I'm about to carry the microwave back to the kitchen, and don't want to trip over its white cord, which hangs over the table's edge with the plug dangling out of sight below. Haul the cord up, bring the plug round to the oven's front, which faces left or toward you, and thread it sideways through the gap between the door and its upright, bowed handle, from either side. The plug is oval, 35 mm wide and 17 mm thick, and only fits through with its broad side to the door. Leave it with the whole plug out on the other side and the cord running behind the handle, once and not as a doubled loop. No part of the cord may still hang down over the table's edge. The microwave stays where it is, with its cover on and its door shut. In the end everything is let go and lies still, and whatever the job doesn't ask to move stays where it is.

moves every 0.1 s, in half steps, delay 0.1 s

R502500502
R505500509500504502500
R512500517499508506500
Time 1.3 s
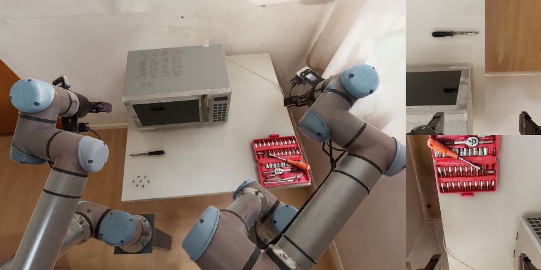C562 R587669372496589545400498494087 L405667367498587549400500497087

R521500530499514512500
R529500545498520516500
R538502560498528520500
R546506573497534526500
R555512587495540530500
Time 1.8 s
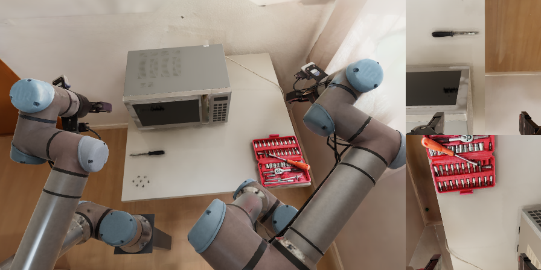C562 R590670377494589545400492503087 L405667367498587549400500497087

R562518599494546534500
R568524610492550537500
R575534621492554539500
R580544632489558543500
R583556640487562545500
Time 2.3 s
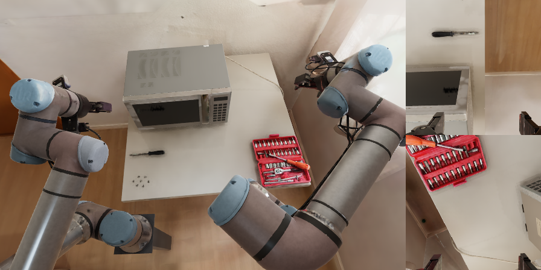C562 R600673392489589544407475527087 L405667367498587549400500497087

R587570646485566547500
R588584651483570548500
R588600654482572550500
R587614656480574552500
R585630658478574552500
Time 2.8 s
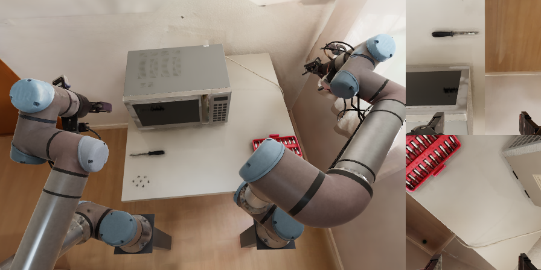C562 R613684413482589542430458558087 L405667367498587549400500497087

R581644656476574552500
R578658653474574551500
R570670649472574551500
R565680642472574551500
R558688633470574551500
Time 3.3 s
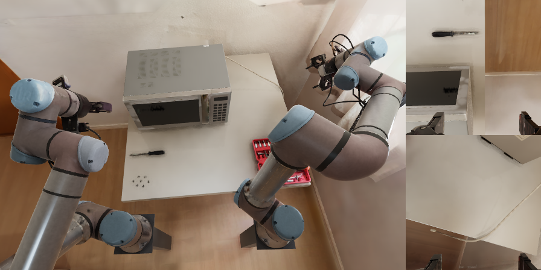C562 R625705436473588539471454584087 L405667367498587549400500497087

R551696624470572549500
R542700615469570547500
R535702604469566545500
R528700594469564543500
R521696583469560541500
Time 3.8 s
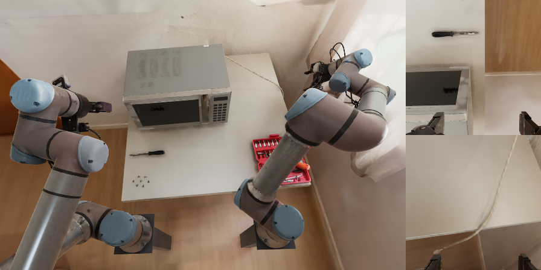C562 R632734454465586537515466593087 L405667367498587549400500497087

R514690572472556537500
R507680561472552535500
R502668553474546531500
R499652544477542528500
R498634536479536524500
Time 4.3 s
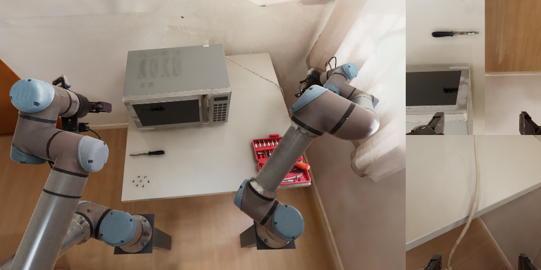C562 R635762465459584535546486588087 L405667367498587549400500497087

R497614528482530520500
R496590520486524517500
R496566514491516511500
R497542510493510507500
R497524506496506504500
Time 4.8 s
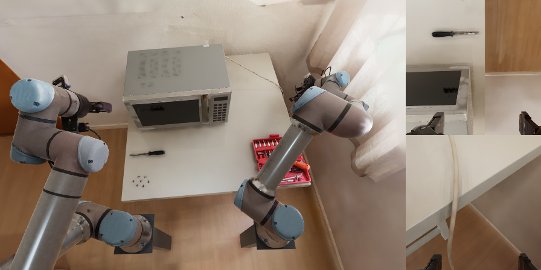C562 R634777468456583534559498581087 L405667367498587549400500497087

R498514504
R498508504
R500504502
hold
hold
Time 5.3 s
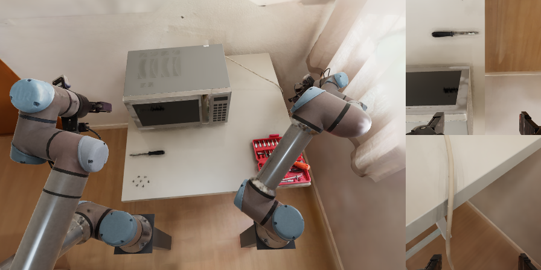C562 R634780469456583534561500579087 L405667367498587549400500497087

hold
hold
R490506495500498502476
R483512488498498504476
R474518481495498506476
R466524476493498507490
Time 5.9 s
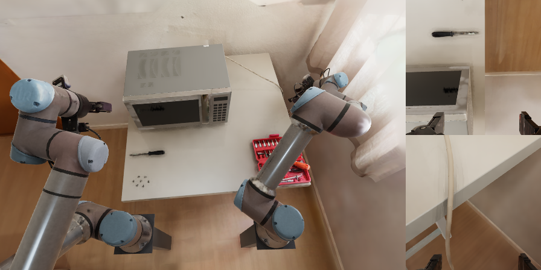C562 R634780469455583533561501579080 L405667367498587549400500497087

R467524474493498507490
R466526476493496507478
R468526478493496507477
R468526480495496506477
R470526483495498506490
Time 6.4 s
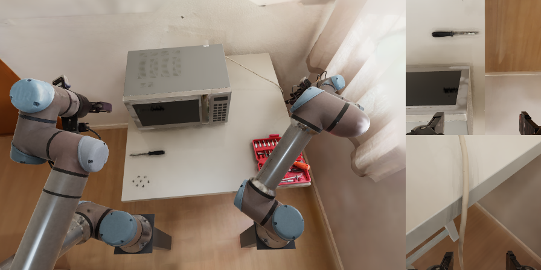C562 R629784466452583530559505580056 L405667367498587549400500497087

R472524483495498506492
R475522485495498506500
R479518488
R483518492498500504485
R485518494498500502485
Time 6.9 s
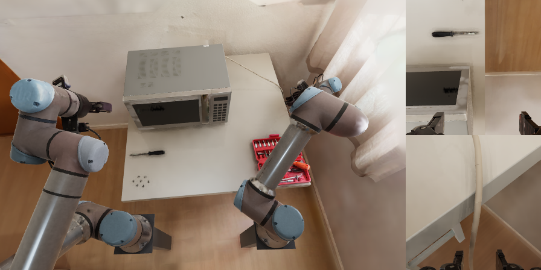C562 R626787464450582528558508581041 L405667367498587549400500497087

R486518496500500502485
R488518499
R488516499
R490516499
R490514499
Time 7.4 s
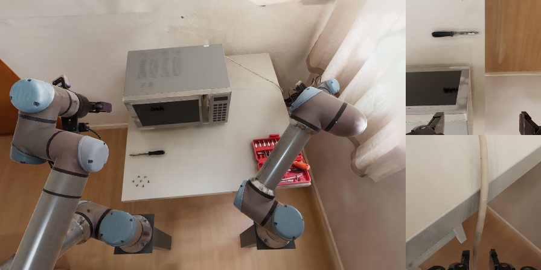C562 R624790463450582528558509581025 L405667367498587549400500497087

R492512499
R492512499
R492510499
R492510497
R494508497
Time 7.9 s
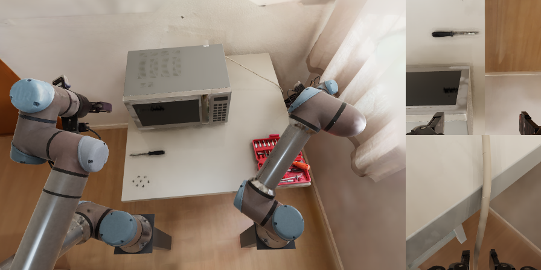C562 R623791464450582528558509581025 L405667367498587549400500497087

R494508497
R494508499
R494508499
R494508499
R494508499
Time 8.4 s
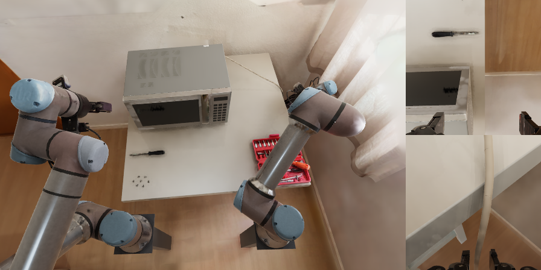C562 R622793464450582528558509581025 L405667367498587549400500497087

R494508499
R494508499
R494508497
R494506497498500500474
R496504498498500500474
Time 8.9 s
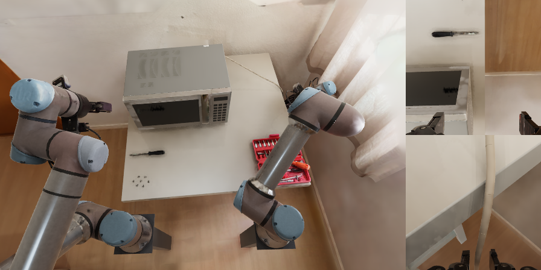C562 R622794464450582528558509581025 L405667367498587549400500497087

R496504498498500500474
R498502498
R498502498500500500488
R498500498500500500493
R498500498500500500493
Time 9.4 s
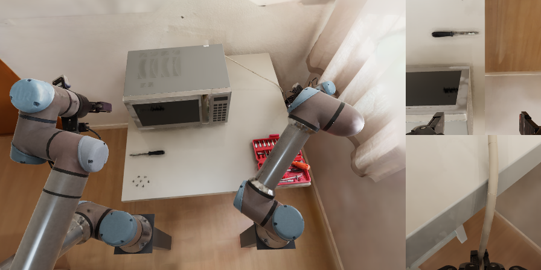C562 R621794464450582527558509581006 L405667367498587549400500497087

R498500498500500500493
hold
hold
hold
R502496502
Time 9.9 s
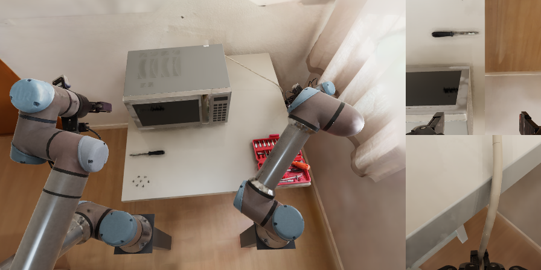C562 R621794463450582527558509581006 L405667367498587549400500497087

R502496502
R502496502
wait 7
R501486506498502498493
R505440525495504491493
R507368549492510481493
R506276575487518468493
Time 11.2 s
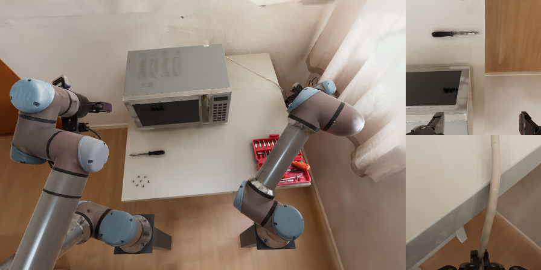C562 R622792464451583527559509580006 L405667367498587549400500497087

R505300565491518473493
R494224572490526463493
R492284551493520471493
R478202550496530463493
R480264534497524472493
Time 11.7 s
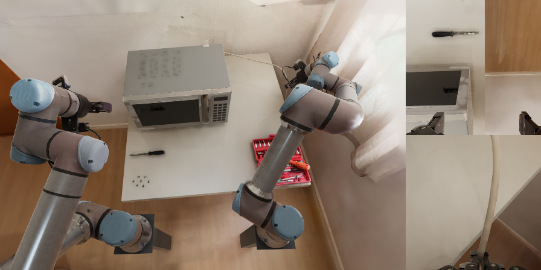C562 R622759475467591526568503574006 L405667367498587549400500497087

R463178524502534464493
R468246515503526472493
R450164495508536465493
R459236489507528473493
R439168465511538469493
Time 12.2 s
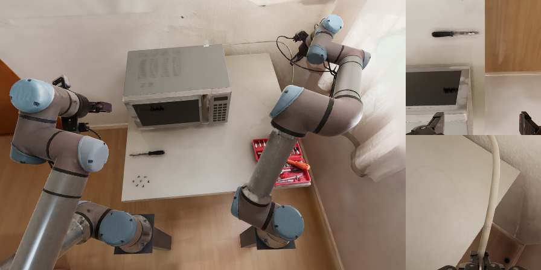C562 R618717478487595530577491563006 L405667367498587549400500497087

R451244466511530477493
R438192439517538474493
R451266448514528479493
R444238425518532480493
R456306441514524485493
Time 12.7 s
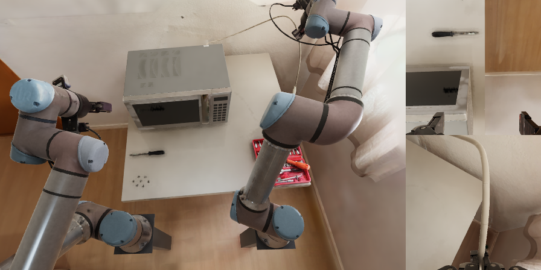C562 R610675473506593536585476548006 L405667367498587549400500497087

R455302431516524486493
R461336437513520487493
R471382453511516491493
R481422468507510495493
R490458483504506496493
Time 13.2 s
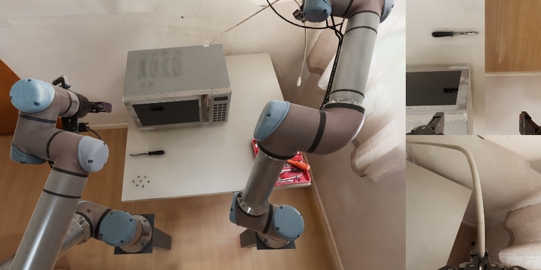C562 R604647464517589542588467535006 L405667367498587549400500497087

R495480491
R498490496
R498496498
hold
hold
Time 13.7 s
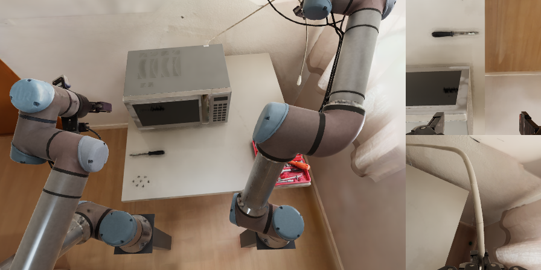C562 R603643462519589542588466533006 L405667367498587549400500497087

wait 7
R496502500500502502493
R483506492500508502493
R462514484500516502493
R435520469502526502493
R412526454504534500493
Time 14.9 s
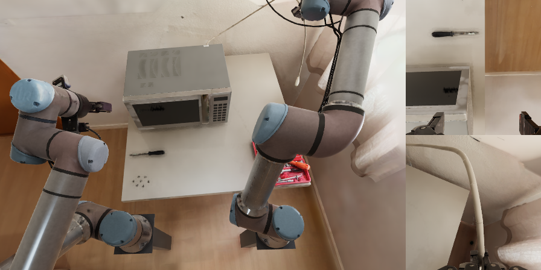C562 R601644461519589542589466531006 L405667367498587549400500497087

R392532440506544501493
R377538426508550499493
R369542413512556499493
R366544401518558498493
R369544393522560498493
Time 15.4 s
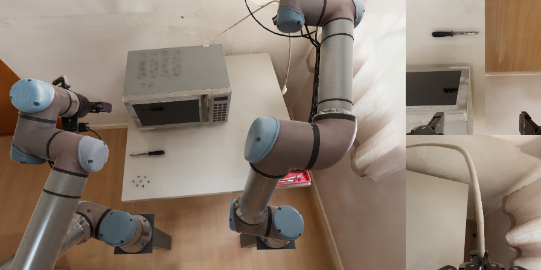C562 R585650452528588539594466509006 L405667367498587549400500497087

R376542388526558497493
R388540387528554497493
R401536391528550497493
R416532400526542497493
R435526416524536499493
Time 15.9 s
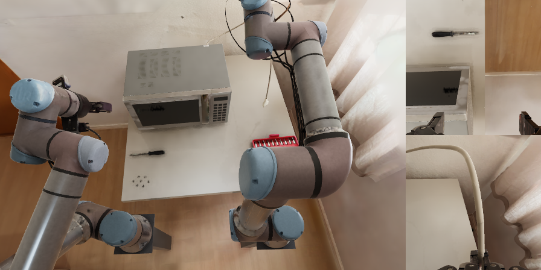C562 R566656436541582540591465477006 L405667367498587549400500497087

R453518436518526498493
R470512459512516499493
R485506476508510499493
R491502487504504500493
R497500494
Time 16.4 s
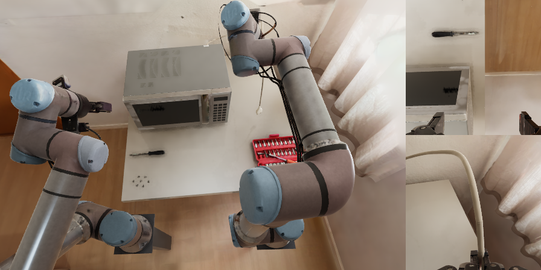C562 R560659427547578541587467463006 L405667367498587549400500497087

R498498496
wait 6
L505502507
L522508523502504500500
L547520549506510501500
L580534577510518501500
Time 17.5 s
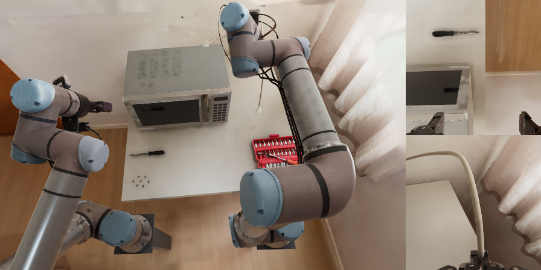C562 R559659427547578541587468462006 L406667367499587549400500497087

L617550603514524502500
L656564620516532500500
L693578626518538500500
L726592621522542498500
L683574591516534498500
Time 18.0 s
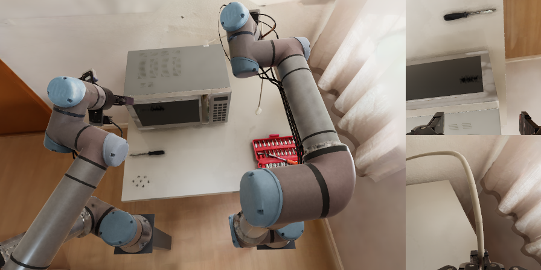C562 R559659427547578541587468462006 L424674383505583555401499510087

L703582575518534498500
L719590556519536496500
L747602541521542494500
L699582524517534494500
L707586505519536494500
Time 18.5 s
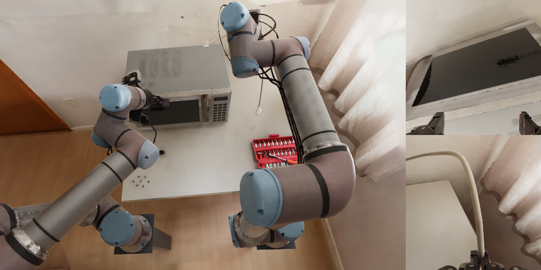C562 R559659427547578541587468462006 L456687395518577561404499530087

L707588485519536492500
L715592467519538490500
L713592449519538490500
L696586439517536490500
L668576434513532489500
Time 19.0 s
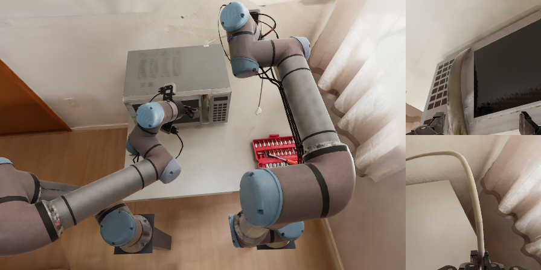C562 R559659427547578541587468462006 L488700393533570563412499547087

L634562438511526491500
L596546450507520493500
L560530466504512496500
L534518480502508498500
L517510490
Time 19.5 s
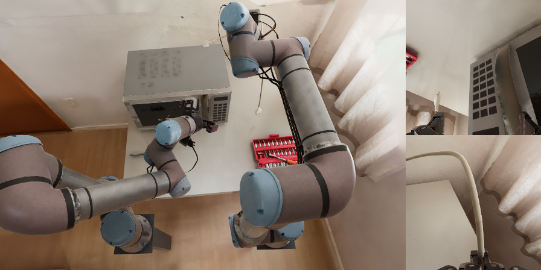C562 R559659427547578541587468462006 L507709385544565562419500558087

L509506495
L504504496
hold
hold
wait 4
L507498507500498500500
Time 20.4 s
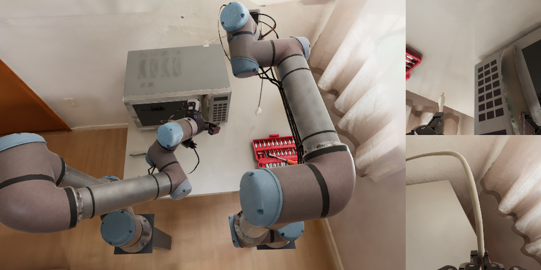C562 R559659427547578541587468462006 L508710383545565561420500559087

L530492521498492500500
L566486541498484502500
L610478564496476502500
L650476583496468502500
L683476595496462502500
L707480597498458502500
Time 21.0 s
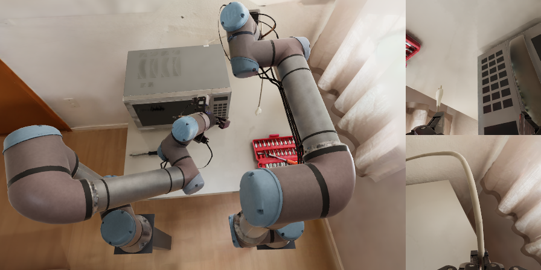C562 R559659427547578541587468462006 L520708390539566564415500552087

L717486592500456500500
L714492582504458500500
L700498568506462499500
L671502553506468499500
L629504536506476499500
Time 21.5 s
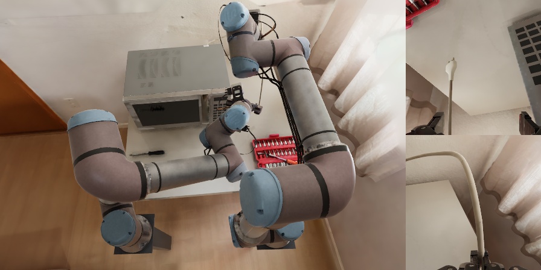C562 R559659427547578541587468462006 L551706404524566571405500533087

L584504521504484498500
L549502511502492500500
L525500507
L514500504
L506498503
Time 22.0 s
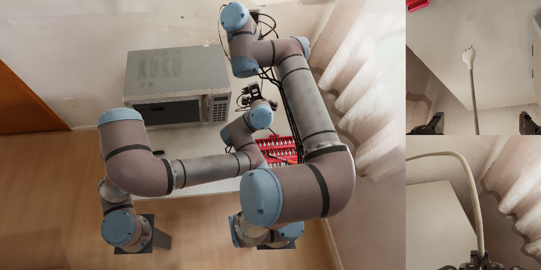C562 R559659427547578541587468462006 L563707407519565574403499525087

hold
hold
hold
hold
hold
L503508508498498496461
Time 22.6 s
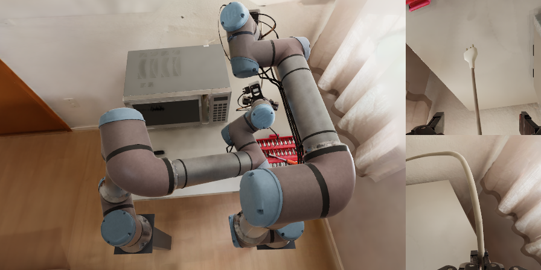C562 R559659427547578541587468462006 L564707407518565574403499525087

L506514519497496494461
L509520527495494489461
L508524535493494489490
L510526537493494487473
L510526537493494489488
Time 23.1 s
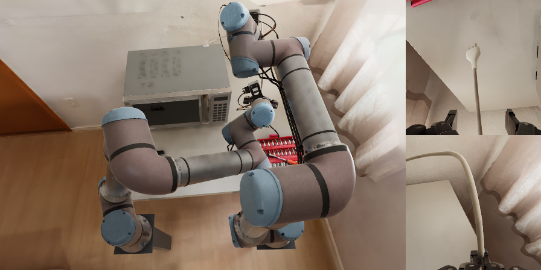C562 R559659427547578541587468462006 L565709410519565573403503523054

L508524535493494489500
L507518527495496491500
L506518523497496494478
L506516521498498496478
L506516521500498498478
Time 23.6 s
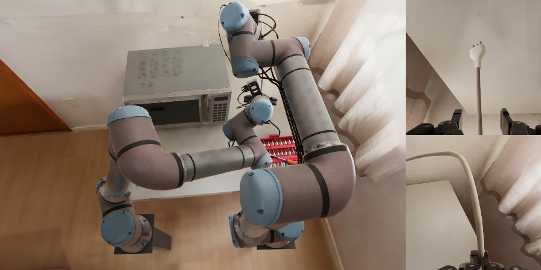C562 R559659427547578541587468462006 L566712414521566572402508520048

L506516521
L504514521500500500490
L504512521
L504512519
L502510516
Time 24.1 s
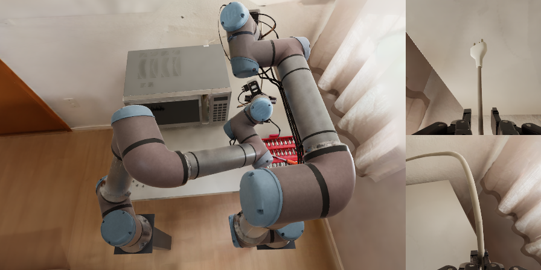C562 R559659427547578541587468462006 L567714417521566572402509520026

L502510514
L503510512
L503508512
L503508512
L501506510
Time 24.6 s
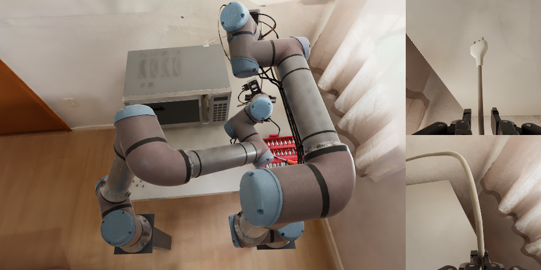C562 R559659427547578541587468462006 L568715419521566572402509520026

L501506510
L501506508
L501506508
L501506508
L501506508
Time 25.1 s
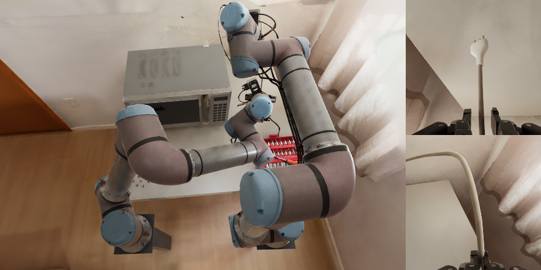C562 R559659427547578541587468462006 L568716420521566572402509520026

L501506508
L501504508
L501504508
L501504508
L501504508
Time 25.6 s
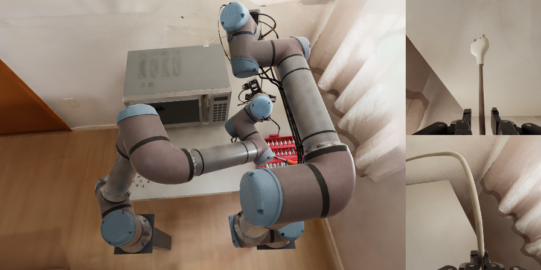C562 R559659427547578541587468462006 L569717421521566572402509520026

L499504506500500500473
L500502504500500500473
L500502502500500500473
hold
L500502502500500500485
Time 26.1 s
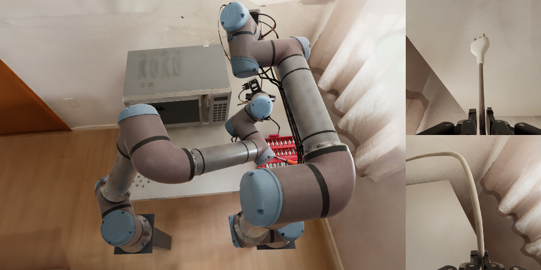C562 R559659427547578541587468462006 L569717422521566572402509520011

L500502502500500500493
L498500502500500500493
L498500500500500500493
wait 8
R507500495502500502493 L497498492496504514493
R513502491502498504493 L492496483495508528493
R520502486501496506493 L489494475493512542493
R524502483501496506494 L487490470492514551493
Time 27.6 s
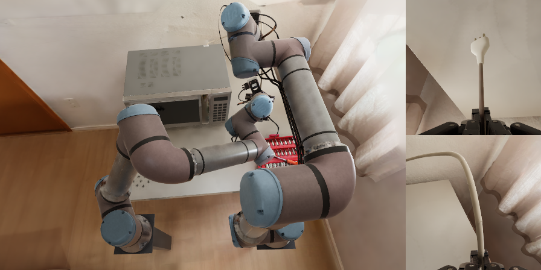C562 R560659426546578541587469463006 L568718422518568571402504521007

R524504481501494508493 L485488468492516555493
R526504479501494508494 L486486466492516557493
R526506479501494508493 L484484466491516559493
R526506479501494508493 L484484466491516559493
R524508479501494508493 L483484468491516559493
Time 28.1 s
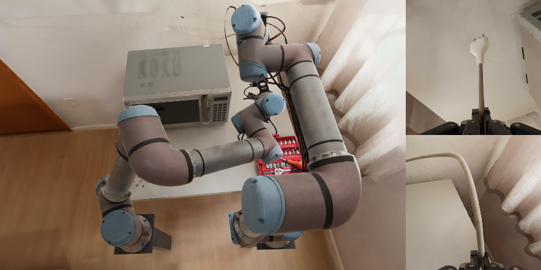C562 R564659423542580543589472465006 L565718417503575567407477529007

R524508479501494508493 L481486470491516559493
R524510479501494508493 L479488474489516559493
R523510478501496508493 L479494476489516559493
R518508482501496506493 L482494482493514546493
R516510484499496506493 L481496486493512542493
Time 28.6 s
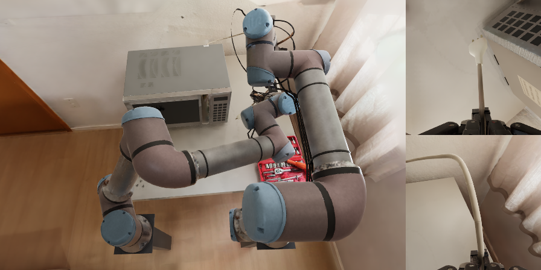C562 R567661420537581545591476467006 L562716412484576563421452538007

R516510486499496506493 L483496488494512540493
R514510485 L483498490494510538493
R514508485 L483498490494510538493
R513508487502498504493 L485498492494510536493
R511508487 L485498492494510534493
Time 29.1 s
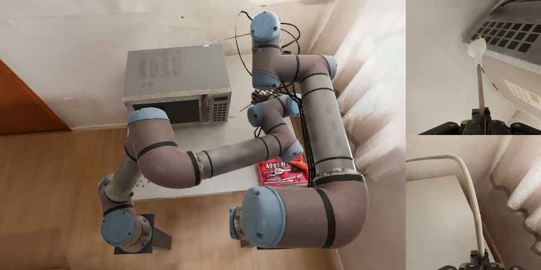C562 R570662418534582545593478469006 L559715410472574562435439544007

R511508489 L487498493497510530493
R509506489500498504493 L489498493497508528493
R509506491 L490498495497508524493
R509506491 L490500495498506522493
R507506491500498504493 L492500495496506522493
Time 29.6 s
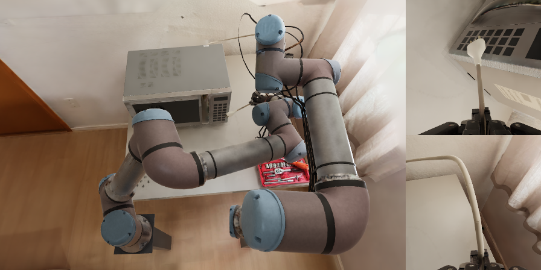C562 R571663417533583546593480469006 L556715409464570562447430548007

R507506491 L492500495496506520493
R507504493 L494500497496506518493
R505504494 L496500498498504514493
R505504494 L496500498498504514493
R505504494502498502493 L496500498498504514493
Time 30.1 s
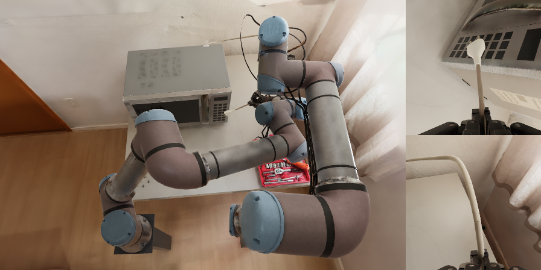C562 R572664416531583546594481470006 L555714408459568561455427551007

R505504494 L496500498498504514493
R505502494 L496500498498504514493
R505502494 L496500498498504514493
R505502494 L496500498498504514493
R505504494 L496500498498504514493
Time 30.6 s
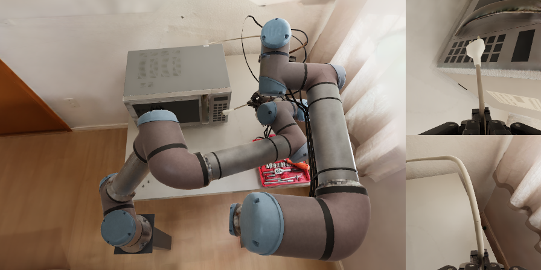C562 R573664415530583547594482471006 L554714408455565561461424552007

R507504495500498502493 L496502498498504514493
R505504494 L496502498499504512493
R504502496 L498502498499504510493
L500502498499502506493
hold
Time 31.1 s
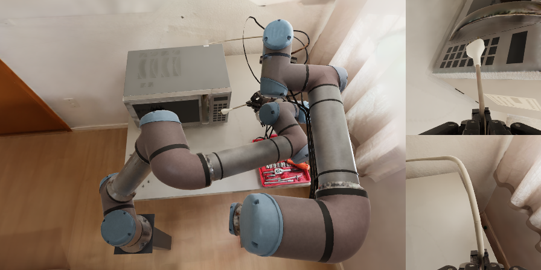C562 R574665414530583547594483471006 L552714408452563562467422554007

hold
L504502500
L504502500
hold
hold
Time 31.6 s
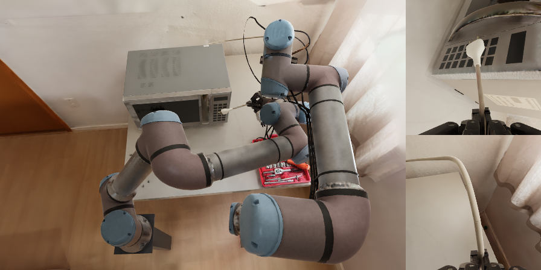C562 R574665414529583547594483471006 L553714407452562562469422554007

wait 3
R494504501 L489502505496502502493
R488508503498500500493 L479504510493504505493
R485510504 L473504511493504505493
R481512506496500502493 L464504514491506507493
R479514506 L460504516491506507493
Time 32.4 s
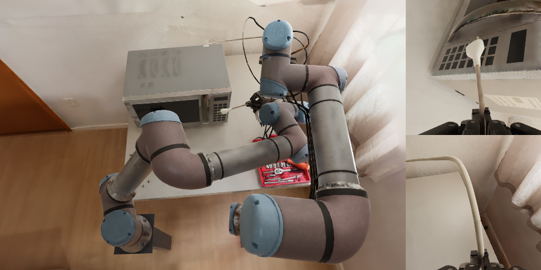C562 R573665414529583547594483471006 L551715408451562561471422556007

R479512506 L462504516491506507493
R477516506496498502493 L460506512491504505493
R475518507 L457508507493504505493
R473522509494498501493 L453510505496502504493
R473524509494498501493 L451510503
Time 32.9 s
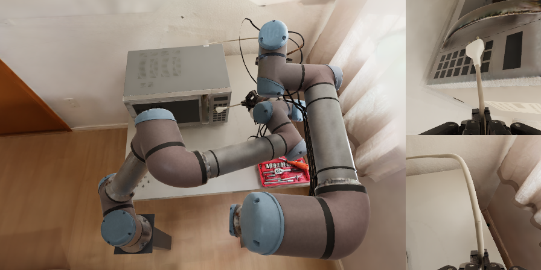C562 R570668415528585545595483472006 L546717410451563560475424560007

R479518508 L462508502
R479518508 L462508500
R477520508496498500493 L460508500
R475522507494498499493 L456510497
R473524509494498499493 L452512497
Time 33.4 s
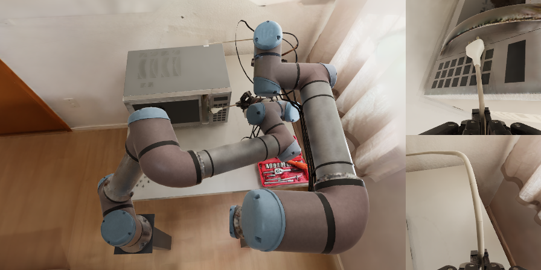C562 R566671416527586544595483473006 L540719410451563560476424561007

R471526509494498501493 L450512497
R477520508 L460510498
R477520508 L460510498
R475522507496498502493 L460510498
R473524509494498501493 L456510497
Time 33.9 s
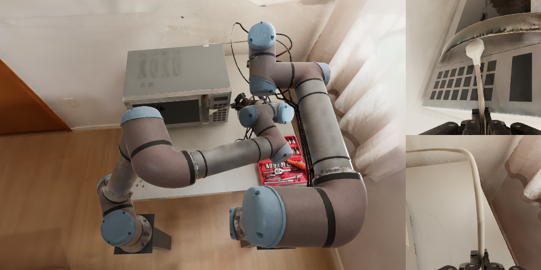C562 R563674417527587542595483475006 L534721409451563560476424561007

R471524509494498501494 L452512497
R471526511494498501493 L450512497
R477520508 L460510498
R477522508494498499493 L460510498
R477524510 L460512498
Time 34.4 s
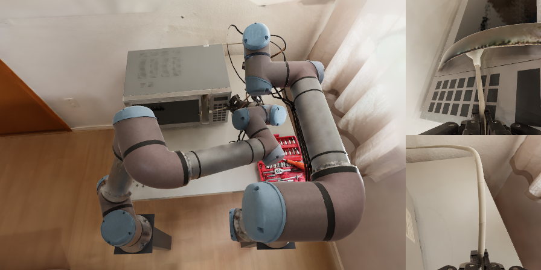C562 R559677418525588540596483476006 L528723409451563560476424561007

R475526509494498499493 L458514497
R473530511494498501493 L454516497
R473530511494498501493 L452518495
R479524508 L462514496
R479528508 L466518496
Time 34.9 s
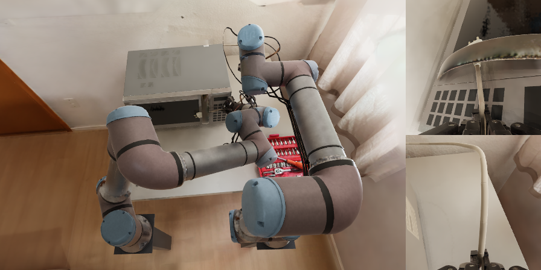C562 R555681420525589537596483478006 L523725408451563560476424561007

R481532508496498502493 L470522497498500496493
R481536510494498501493 L470526499
R481542510494498501493 L470528499499500492493
R481546512494498501493 L470530499499500492493
R481546510494498501493 L472530497501500492493
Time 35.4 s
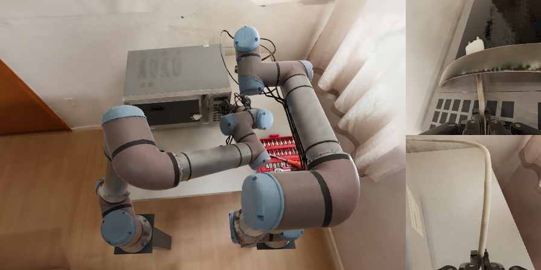C562 R552686421524590535596483479006 L518729408452564560475425561007

R481542510 L474528497501500492493
R483540508 L476526497501500492493
R483538508496500500493 L478524498501500494493
R485536508496500500493 L480522498501500494493
R487532507496500500493 L482520498
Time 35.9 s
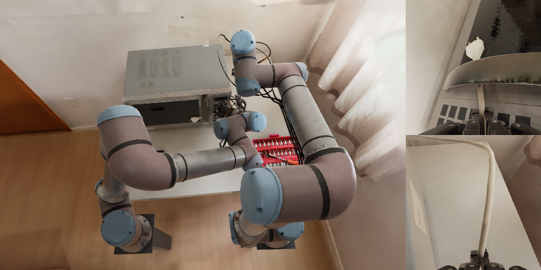C562 R550692422523591534596483480006 L515734408455566560472426561007

R489530507496498500493 L484518498501500494493
R491528505 L486516500
R491526505496498502493 L486514500
R491524505 L488514501498500496493
R491522505 L488512499
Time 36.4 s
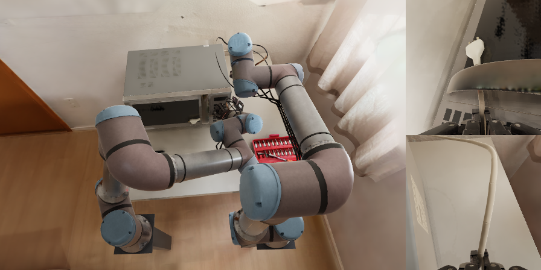C562 R548696423523592532597483481006 L513737407456567560470426560007

R494520503 L490510499
R494518503 L490508499500500496493
R494516503 L490508499
R494514503498500500493 L492506499
R494514501 L492506499
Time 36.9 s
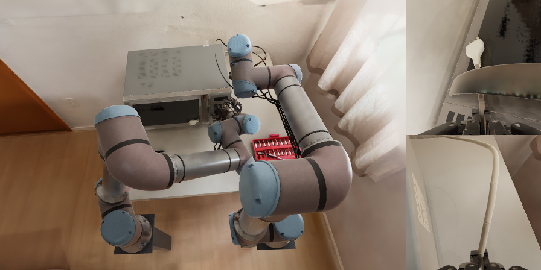C562 R547698424522592532597483481006 L512739407457568560469427561007

R496512502 L492504499
R496512502 L492504501
R496510502 L492504501500498498493
R498510502498500500493 L494502501
R496510502 L494504499
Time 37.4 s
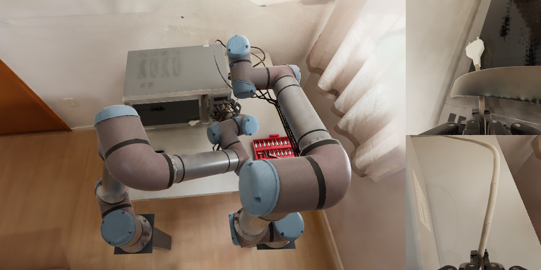C562 R547700424522592531597483481006 L511740407458568560469427560007

R496512502 L494504499
R496512502 L494504499498500498493
R496512502 L492504499
R496510502498500500493 L492506499
R498510502 L492504499
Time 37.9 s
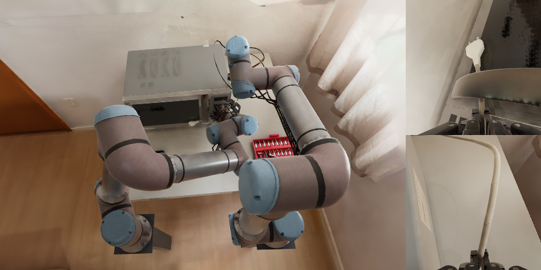C562 R546701424522593531597483481006 L511741407458568560468427560007

R498508502 L494502499
R498506502 L496500500
R498506502 L496500502
R498504502
hold
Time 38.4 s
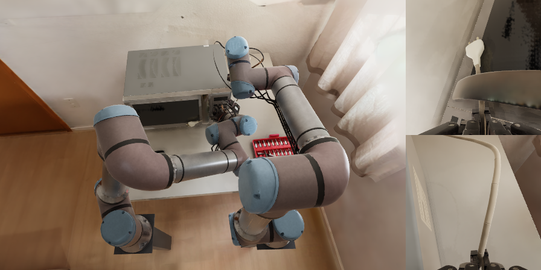C562 R546702424522593530597483481006 L510741407458569560468428561007

hold
hold
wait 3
R504508498498500504493 L504500496500500498514
R506516499497502506493 L509500495500500498512
R508526499495502510493 L515496488500508498528
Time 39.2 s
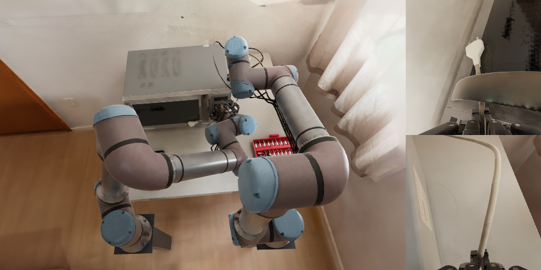C562 R546702424522593530597483481006 L510741407458569560467428561007

R510534499495504511493 L521492478500516500528
R510538497494504513493 L525486471502524500522
R510540497494504513493 L526484467502528500515
R510542497494504515493 L518484466502530500512
R512546497492506515493 L508484467500528500507
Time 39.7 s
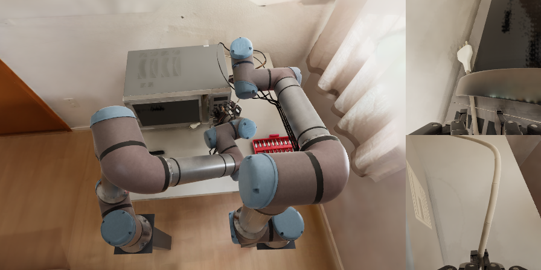C562 R547707424517595527597488480006 L513740404464569563472428563035

R512548497492506515493 L498482468500528500507
R512550499492506517493 L489482469500526500507
R512550499492506517493 L487482468500526500500
R512544499494506515493 L487484474500522500500
R512544497494506515493 L486486476500520500506
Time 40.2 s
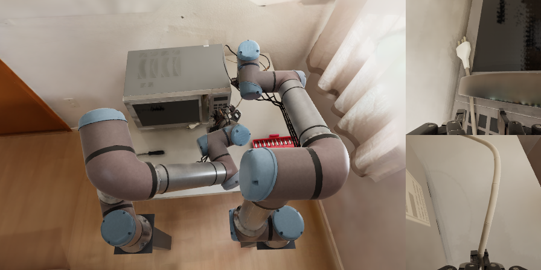C562 R549713424510597523597495478006 L513737400473569567481428566042

R512544497494506515493 L486486478500520500506
R512546497492506515493 L484488478500520500507
R512548497492506515493 L484488478500520500507
R512548497492506515493 L482486478500522500500
R512550497492506517493 L482486478500522500500
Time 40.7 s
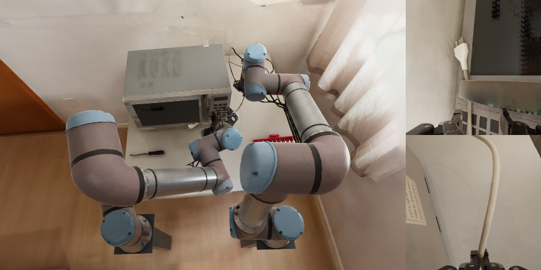C562 R550720424503598519597502475006 L510735396480569570488428568048

R512544497494504515493 L486488480500518500500
R512544497494504515493 L482488484500518500500
R512544497494504515493 L479490486500518500500
R512546497494506515493 L475488487500520500500
R512548497492506517493 L473488489500520500500
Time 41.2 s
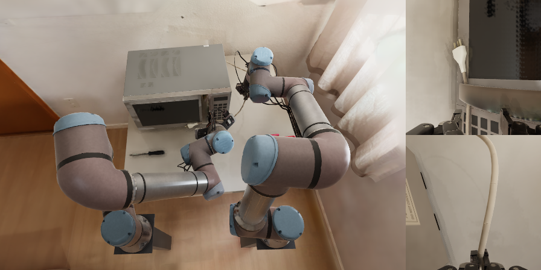C562 R552726423496599516596508472006 L507733394488569572495428569048

R512550497492506517493 L469488489500520500500
R512550497492506517493 L469488491500520500500
R510544499494506515493 L473490491500518500500
R510544499494506515493 L471490491500518500500
R508544499494506515493 L471490493500518500500
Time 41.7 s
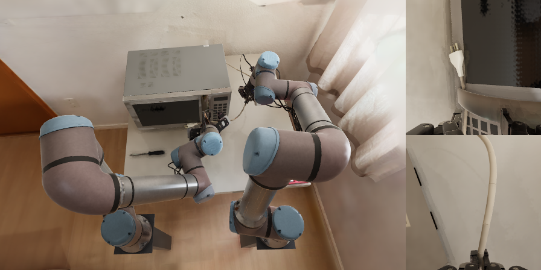C562 R554733423488598513594515469006 L503731392495569572502428569048

R508546497492506515493 L469488493500520500500
R508548497492506517493 L469488493500520500500
R508548497492506517493 L469488493500520502500
R508546497492506515493 L469490493500520502500
R508542497494506515493 L471490493500518500500
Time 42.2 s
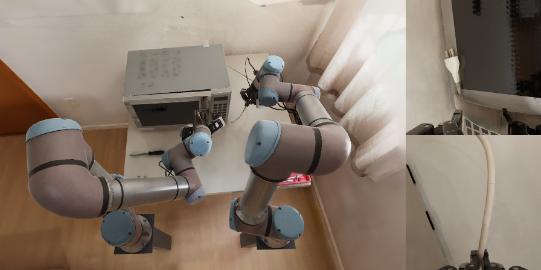C562 R555740423481598510591522465006 L499729391502569573509428568048

R506532497495504511493 L479492494500514500500
R504530498497504510493 L481494494500512500500
R502528498497502510493 L482494496500510500500
R500528498497502510493 L482494496500510500500
R500526498497502510493 L482494496500510500500
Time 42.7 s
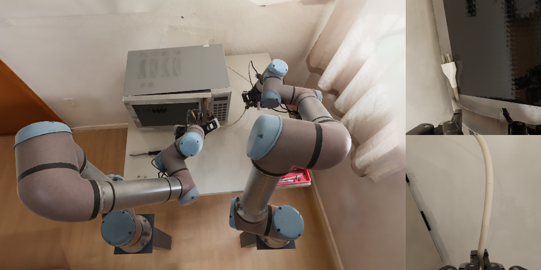C562 R556745423475596508589526463006 L495728390508569572514428567048

R500524498497504508493 L482494496500510500500
R500524498497504508493 L484496496500510500500
R500522498497504508493 L486496496500510500500
R498520498497502508493 L486496496500508500500
R498518498497502506493 L488498497500508500500
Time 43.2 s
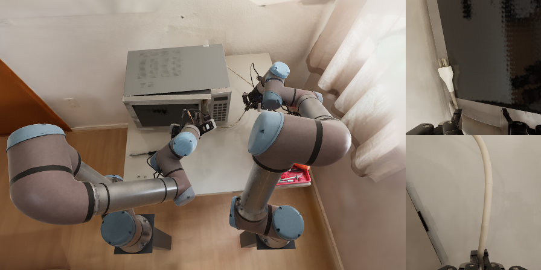C562 R556748423471595507587529461006 L493727390511569572517427567048

R498516498497502506493 L490498497500506500500
R500516498 L490498497
R500514498 L492498497500506500500
R500512498498502504493 L492498497
R500512498 L492498497
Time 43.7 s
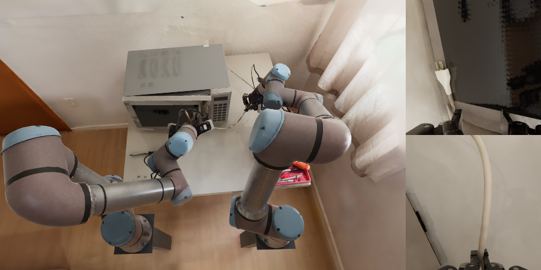C562 R556750423469595506586531460006 L491726389514569572519427566048

R500510498498502504493 L492498497
R500510498 L494498499500504500500
R500510498498502504493 L494500499
R500510498 L494500499
R500510498498502504493 L494500497500504500500
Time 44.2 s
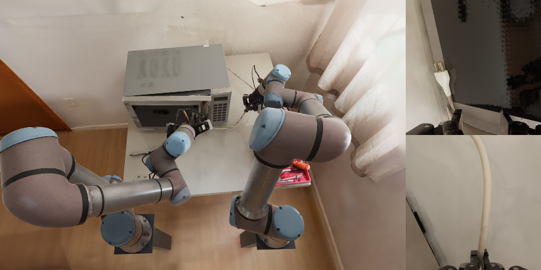C562 R556751423467594505585532459006 L490726389515568571521427566048

R500510498 L494500497
R498510498500500504493 L494498497500504502500
R498510498500500504493 L494498497
R498510498 L494500499500504502500
R500508498 L496500500
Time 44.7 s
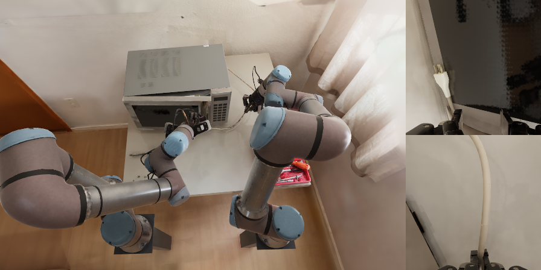C562 R556753423466594504585533458006 L490725389516568571522427565048

R500506498
R500504498
hold
hold
hold
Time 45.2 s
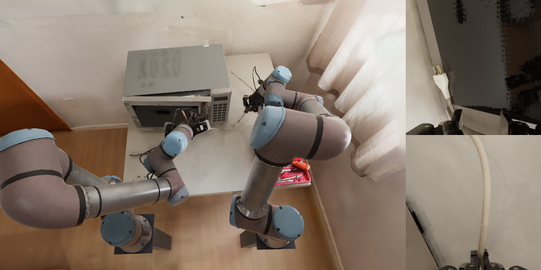C562 R556753422465594504584533458006 L489725389517569571523427565048

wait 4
R500500502 L497502512500500500460
R498500504 L493504523500500500460
R497502508 L492506533500500500460
R497500508 L492506537
R492502515500498500493 L493504542500500500464
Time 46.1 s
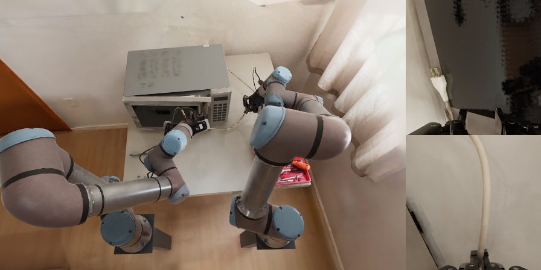C562 R556754422465594504584534458006 L488726391517569571523428565028

R490502519500496500494 L493502542500500500479
R487504523 L495502542500500500492
R488504521500494502493 L496500536500500500492
R487506523500494500494 L498500534
R487506525500494500494 L499500530
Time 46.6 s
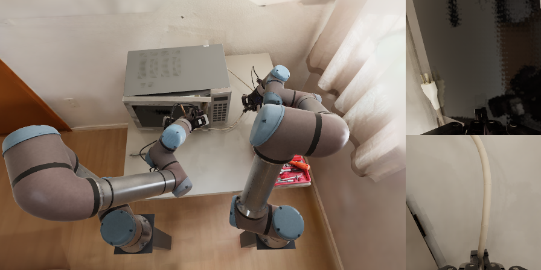C562 R555755425465594504585534459006 L487726397517569571523428565000

R487506525500494500494 L499500528
R487506525500494500494 L499500526
R487506523500494500494 L499500524
R490504521 L498500522
R490504519 L498500518
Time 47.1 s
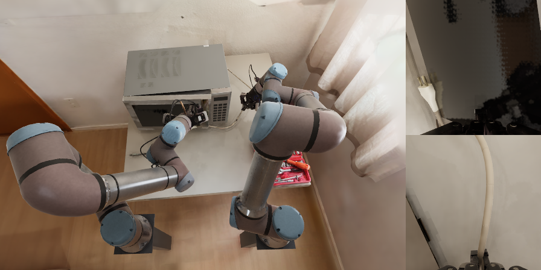C562 R553756428465593503586534462006 L487726401517569571523428565000

R490504517500496500494 L498500516
R490502517 L500500514
R490502515500496500494 L501500512
R493502513 L501500510
R493502513 L501500510
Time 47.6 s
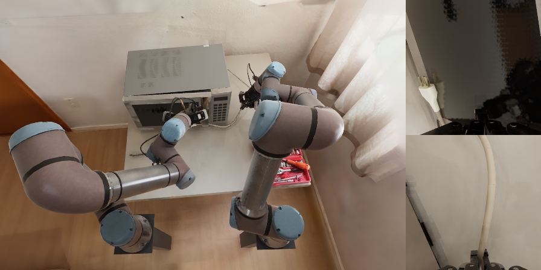C562 R552756431464593502587534463006 L487726403517569571523428565000

R493502511500496500494 L499500508
R493502511 L499500508
R495502510 L499500508
R495500510 L501500506
R495500508 L501498506
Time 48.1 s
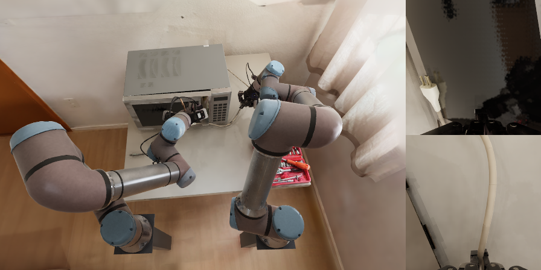C562 R551757433464593502587534465006 L487726404517569571523428565000

R495500508 L501500506
R495500508500498500494 L501500506
R495500508 L501500506
R495500508 L499500506
R495500508500496500494 L499500506
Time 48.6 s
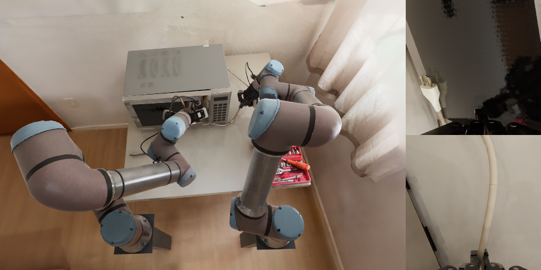C562 R550757434464593501587534465006 L487726405517569571523428565000

R495502508 L499500508
R495502508 L499500508
R495500506 L501500506
R496500504 L502500504
R498498502
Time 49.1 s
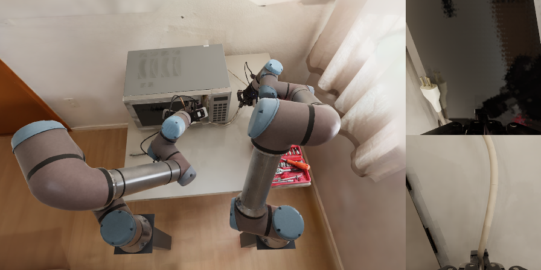C562 R550757435464593501588534466006 L486726406517569571523428565000

R498498502
hold
R500492502500500500524
R502486500500500500524
R506474501500500500535
R510464501500500500535
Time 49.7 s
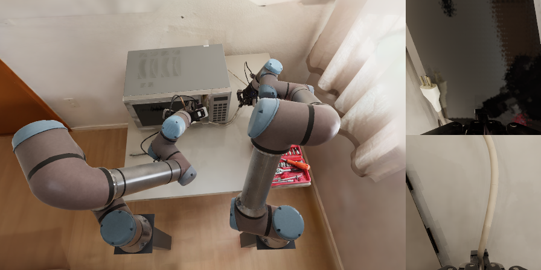C562 R550757435464593501588534467011 L487726406517569571523428565000

R512454501500500500524
R516452502500500500511
R516450502
R516450500500500500510
R516450500500500500510
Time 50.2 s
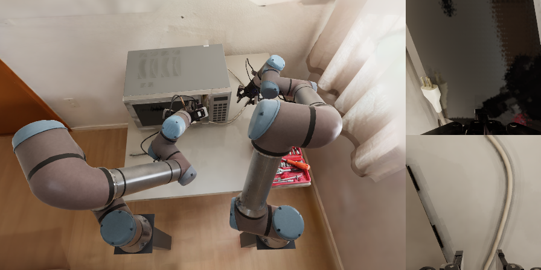C562 R551751435464593500588534467041 L487726406517569571523428565000

R516448500502500500510
R516448500502500500510
R516450502
R516450502502500498510 L499494490500500500514
R516450502500500498510 L498490478500500500514
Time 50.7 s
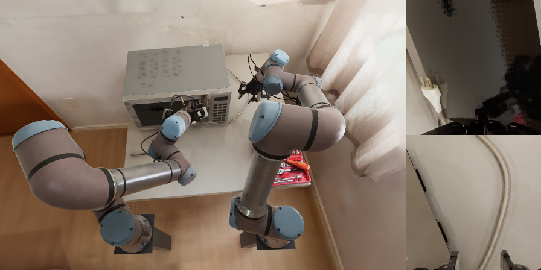C562 R553744435464593500588534467051 L487726406517569571523428565000

R516450500500500498510 L500486468500500500514
R518450500500502500510 L498482460500500500514
R516450500 L499482456
R514460500 L500486464
R510470501 L500486462500500500515
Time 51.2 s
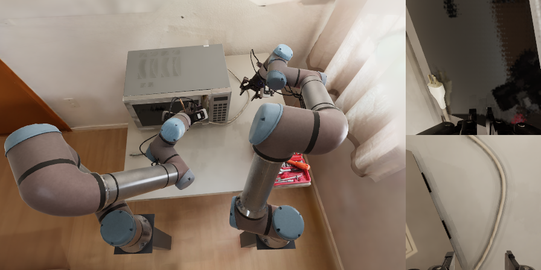C562 R555738435464593500588534467061 L486724401517569571523428565014

R506480501 L500486462500500500515
R504488500 L500484462500500500515
R504492500 L498484462500500500515
R504494500 L500484462500500500505
R502496500 L500486466
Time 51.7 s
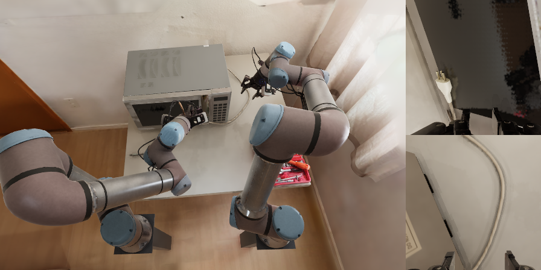C562 R556735435464593500588534466061 L486722396517569571523428565029

L499488470
L499490472500500500514
L499490476500500500514
L499492476500500500514
L500492478500500500514
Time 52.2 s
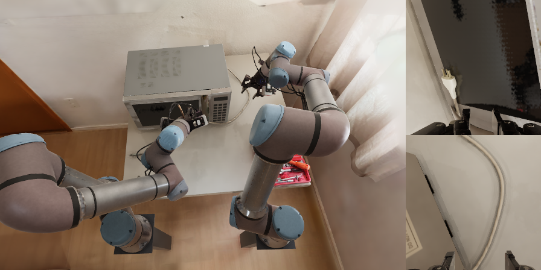C562 R556734435464593501588534466061 L486720392517569571523427565034

L500492480500500500505
L500492482
L500494484
L500494486
L500494486
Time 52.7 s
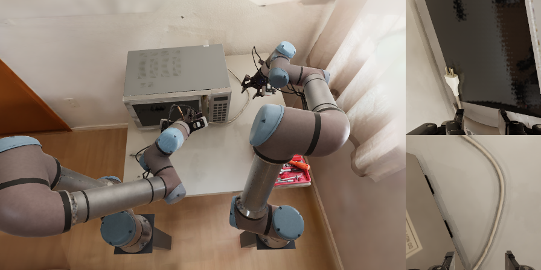C562 R556734435464593501588534466061 L486719389517569571523427565043

L499496488
L499496488
L499496490
L501496490
L501496490
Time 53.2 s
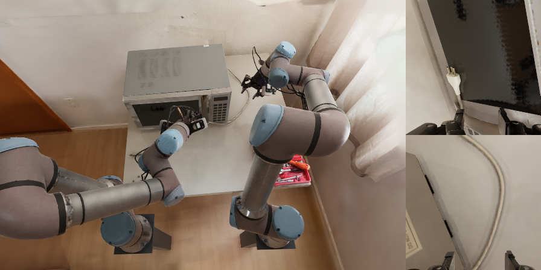C562 R556735435464593501588534466061 L486718387517569571522427565043

L501498490
L501498490
L499498492
L499498492
L499496492
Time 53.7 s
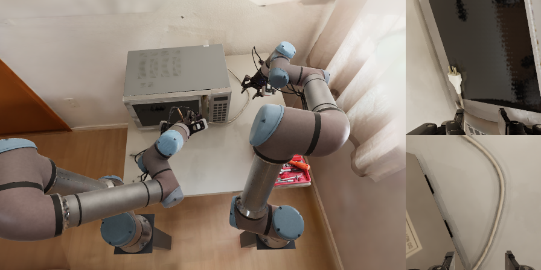C562 R556735435464593501588534466061 L486718386517569571522427565043

L499496492
L499496492
L501498494
L501498494
hold
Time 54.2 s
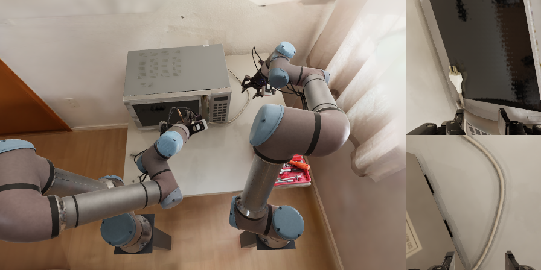C562 R556735435464593501588534466061 L486717385517569571522427565043

hold
hold
hold
hold
hold
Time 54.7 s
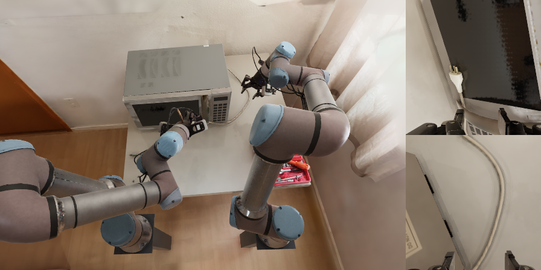C562 R556735435464593501588534466061 L486717384517569571523427565043

hold
hold
hold
hold
hold
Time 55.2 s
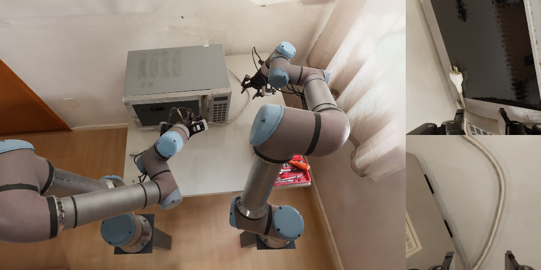C562 R556735435464593501588534466061 L486717384517569571523427565043

hold
hold
hold
hold
hold
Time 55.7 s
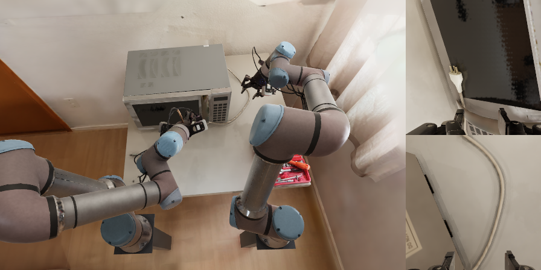C562 R556735435464593501588534466061 L486717384517569571523427565043

hold
hold
hold
hold
hold
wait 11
done
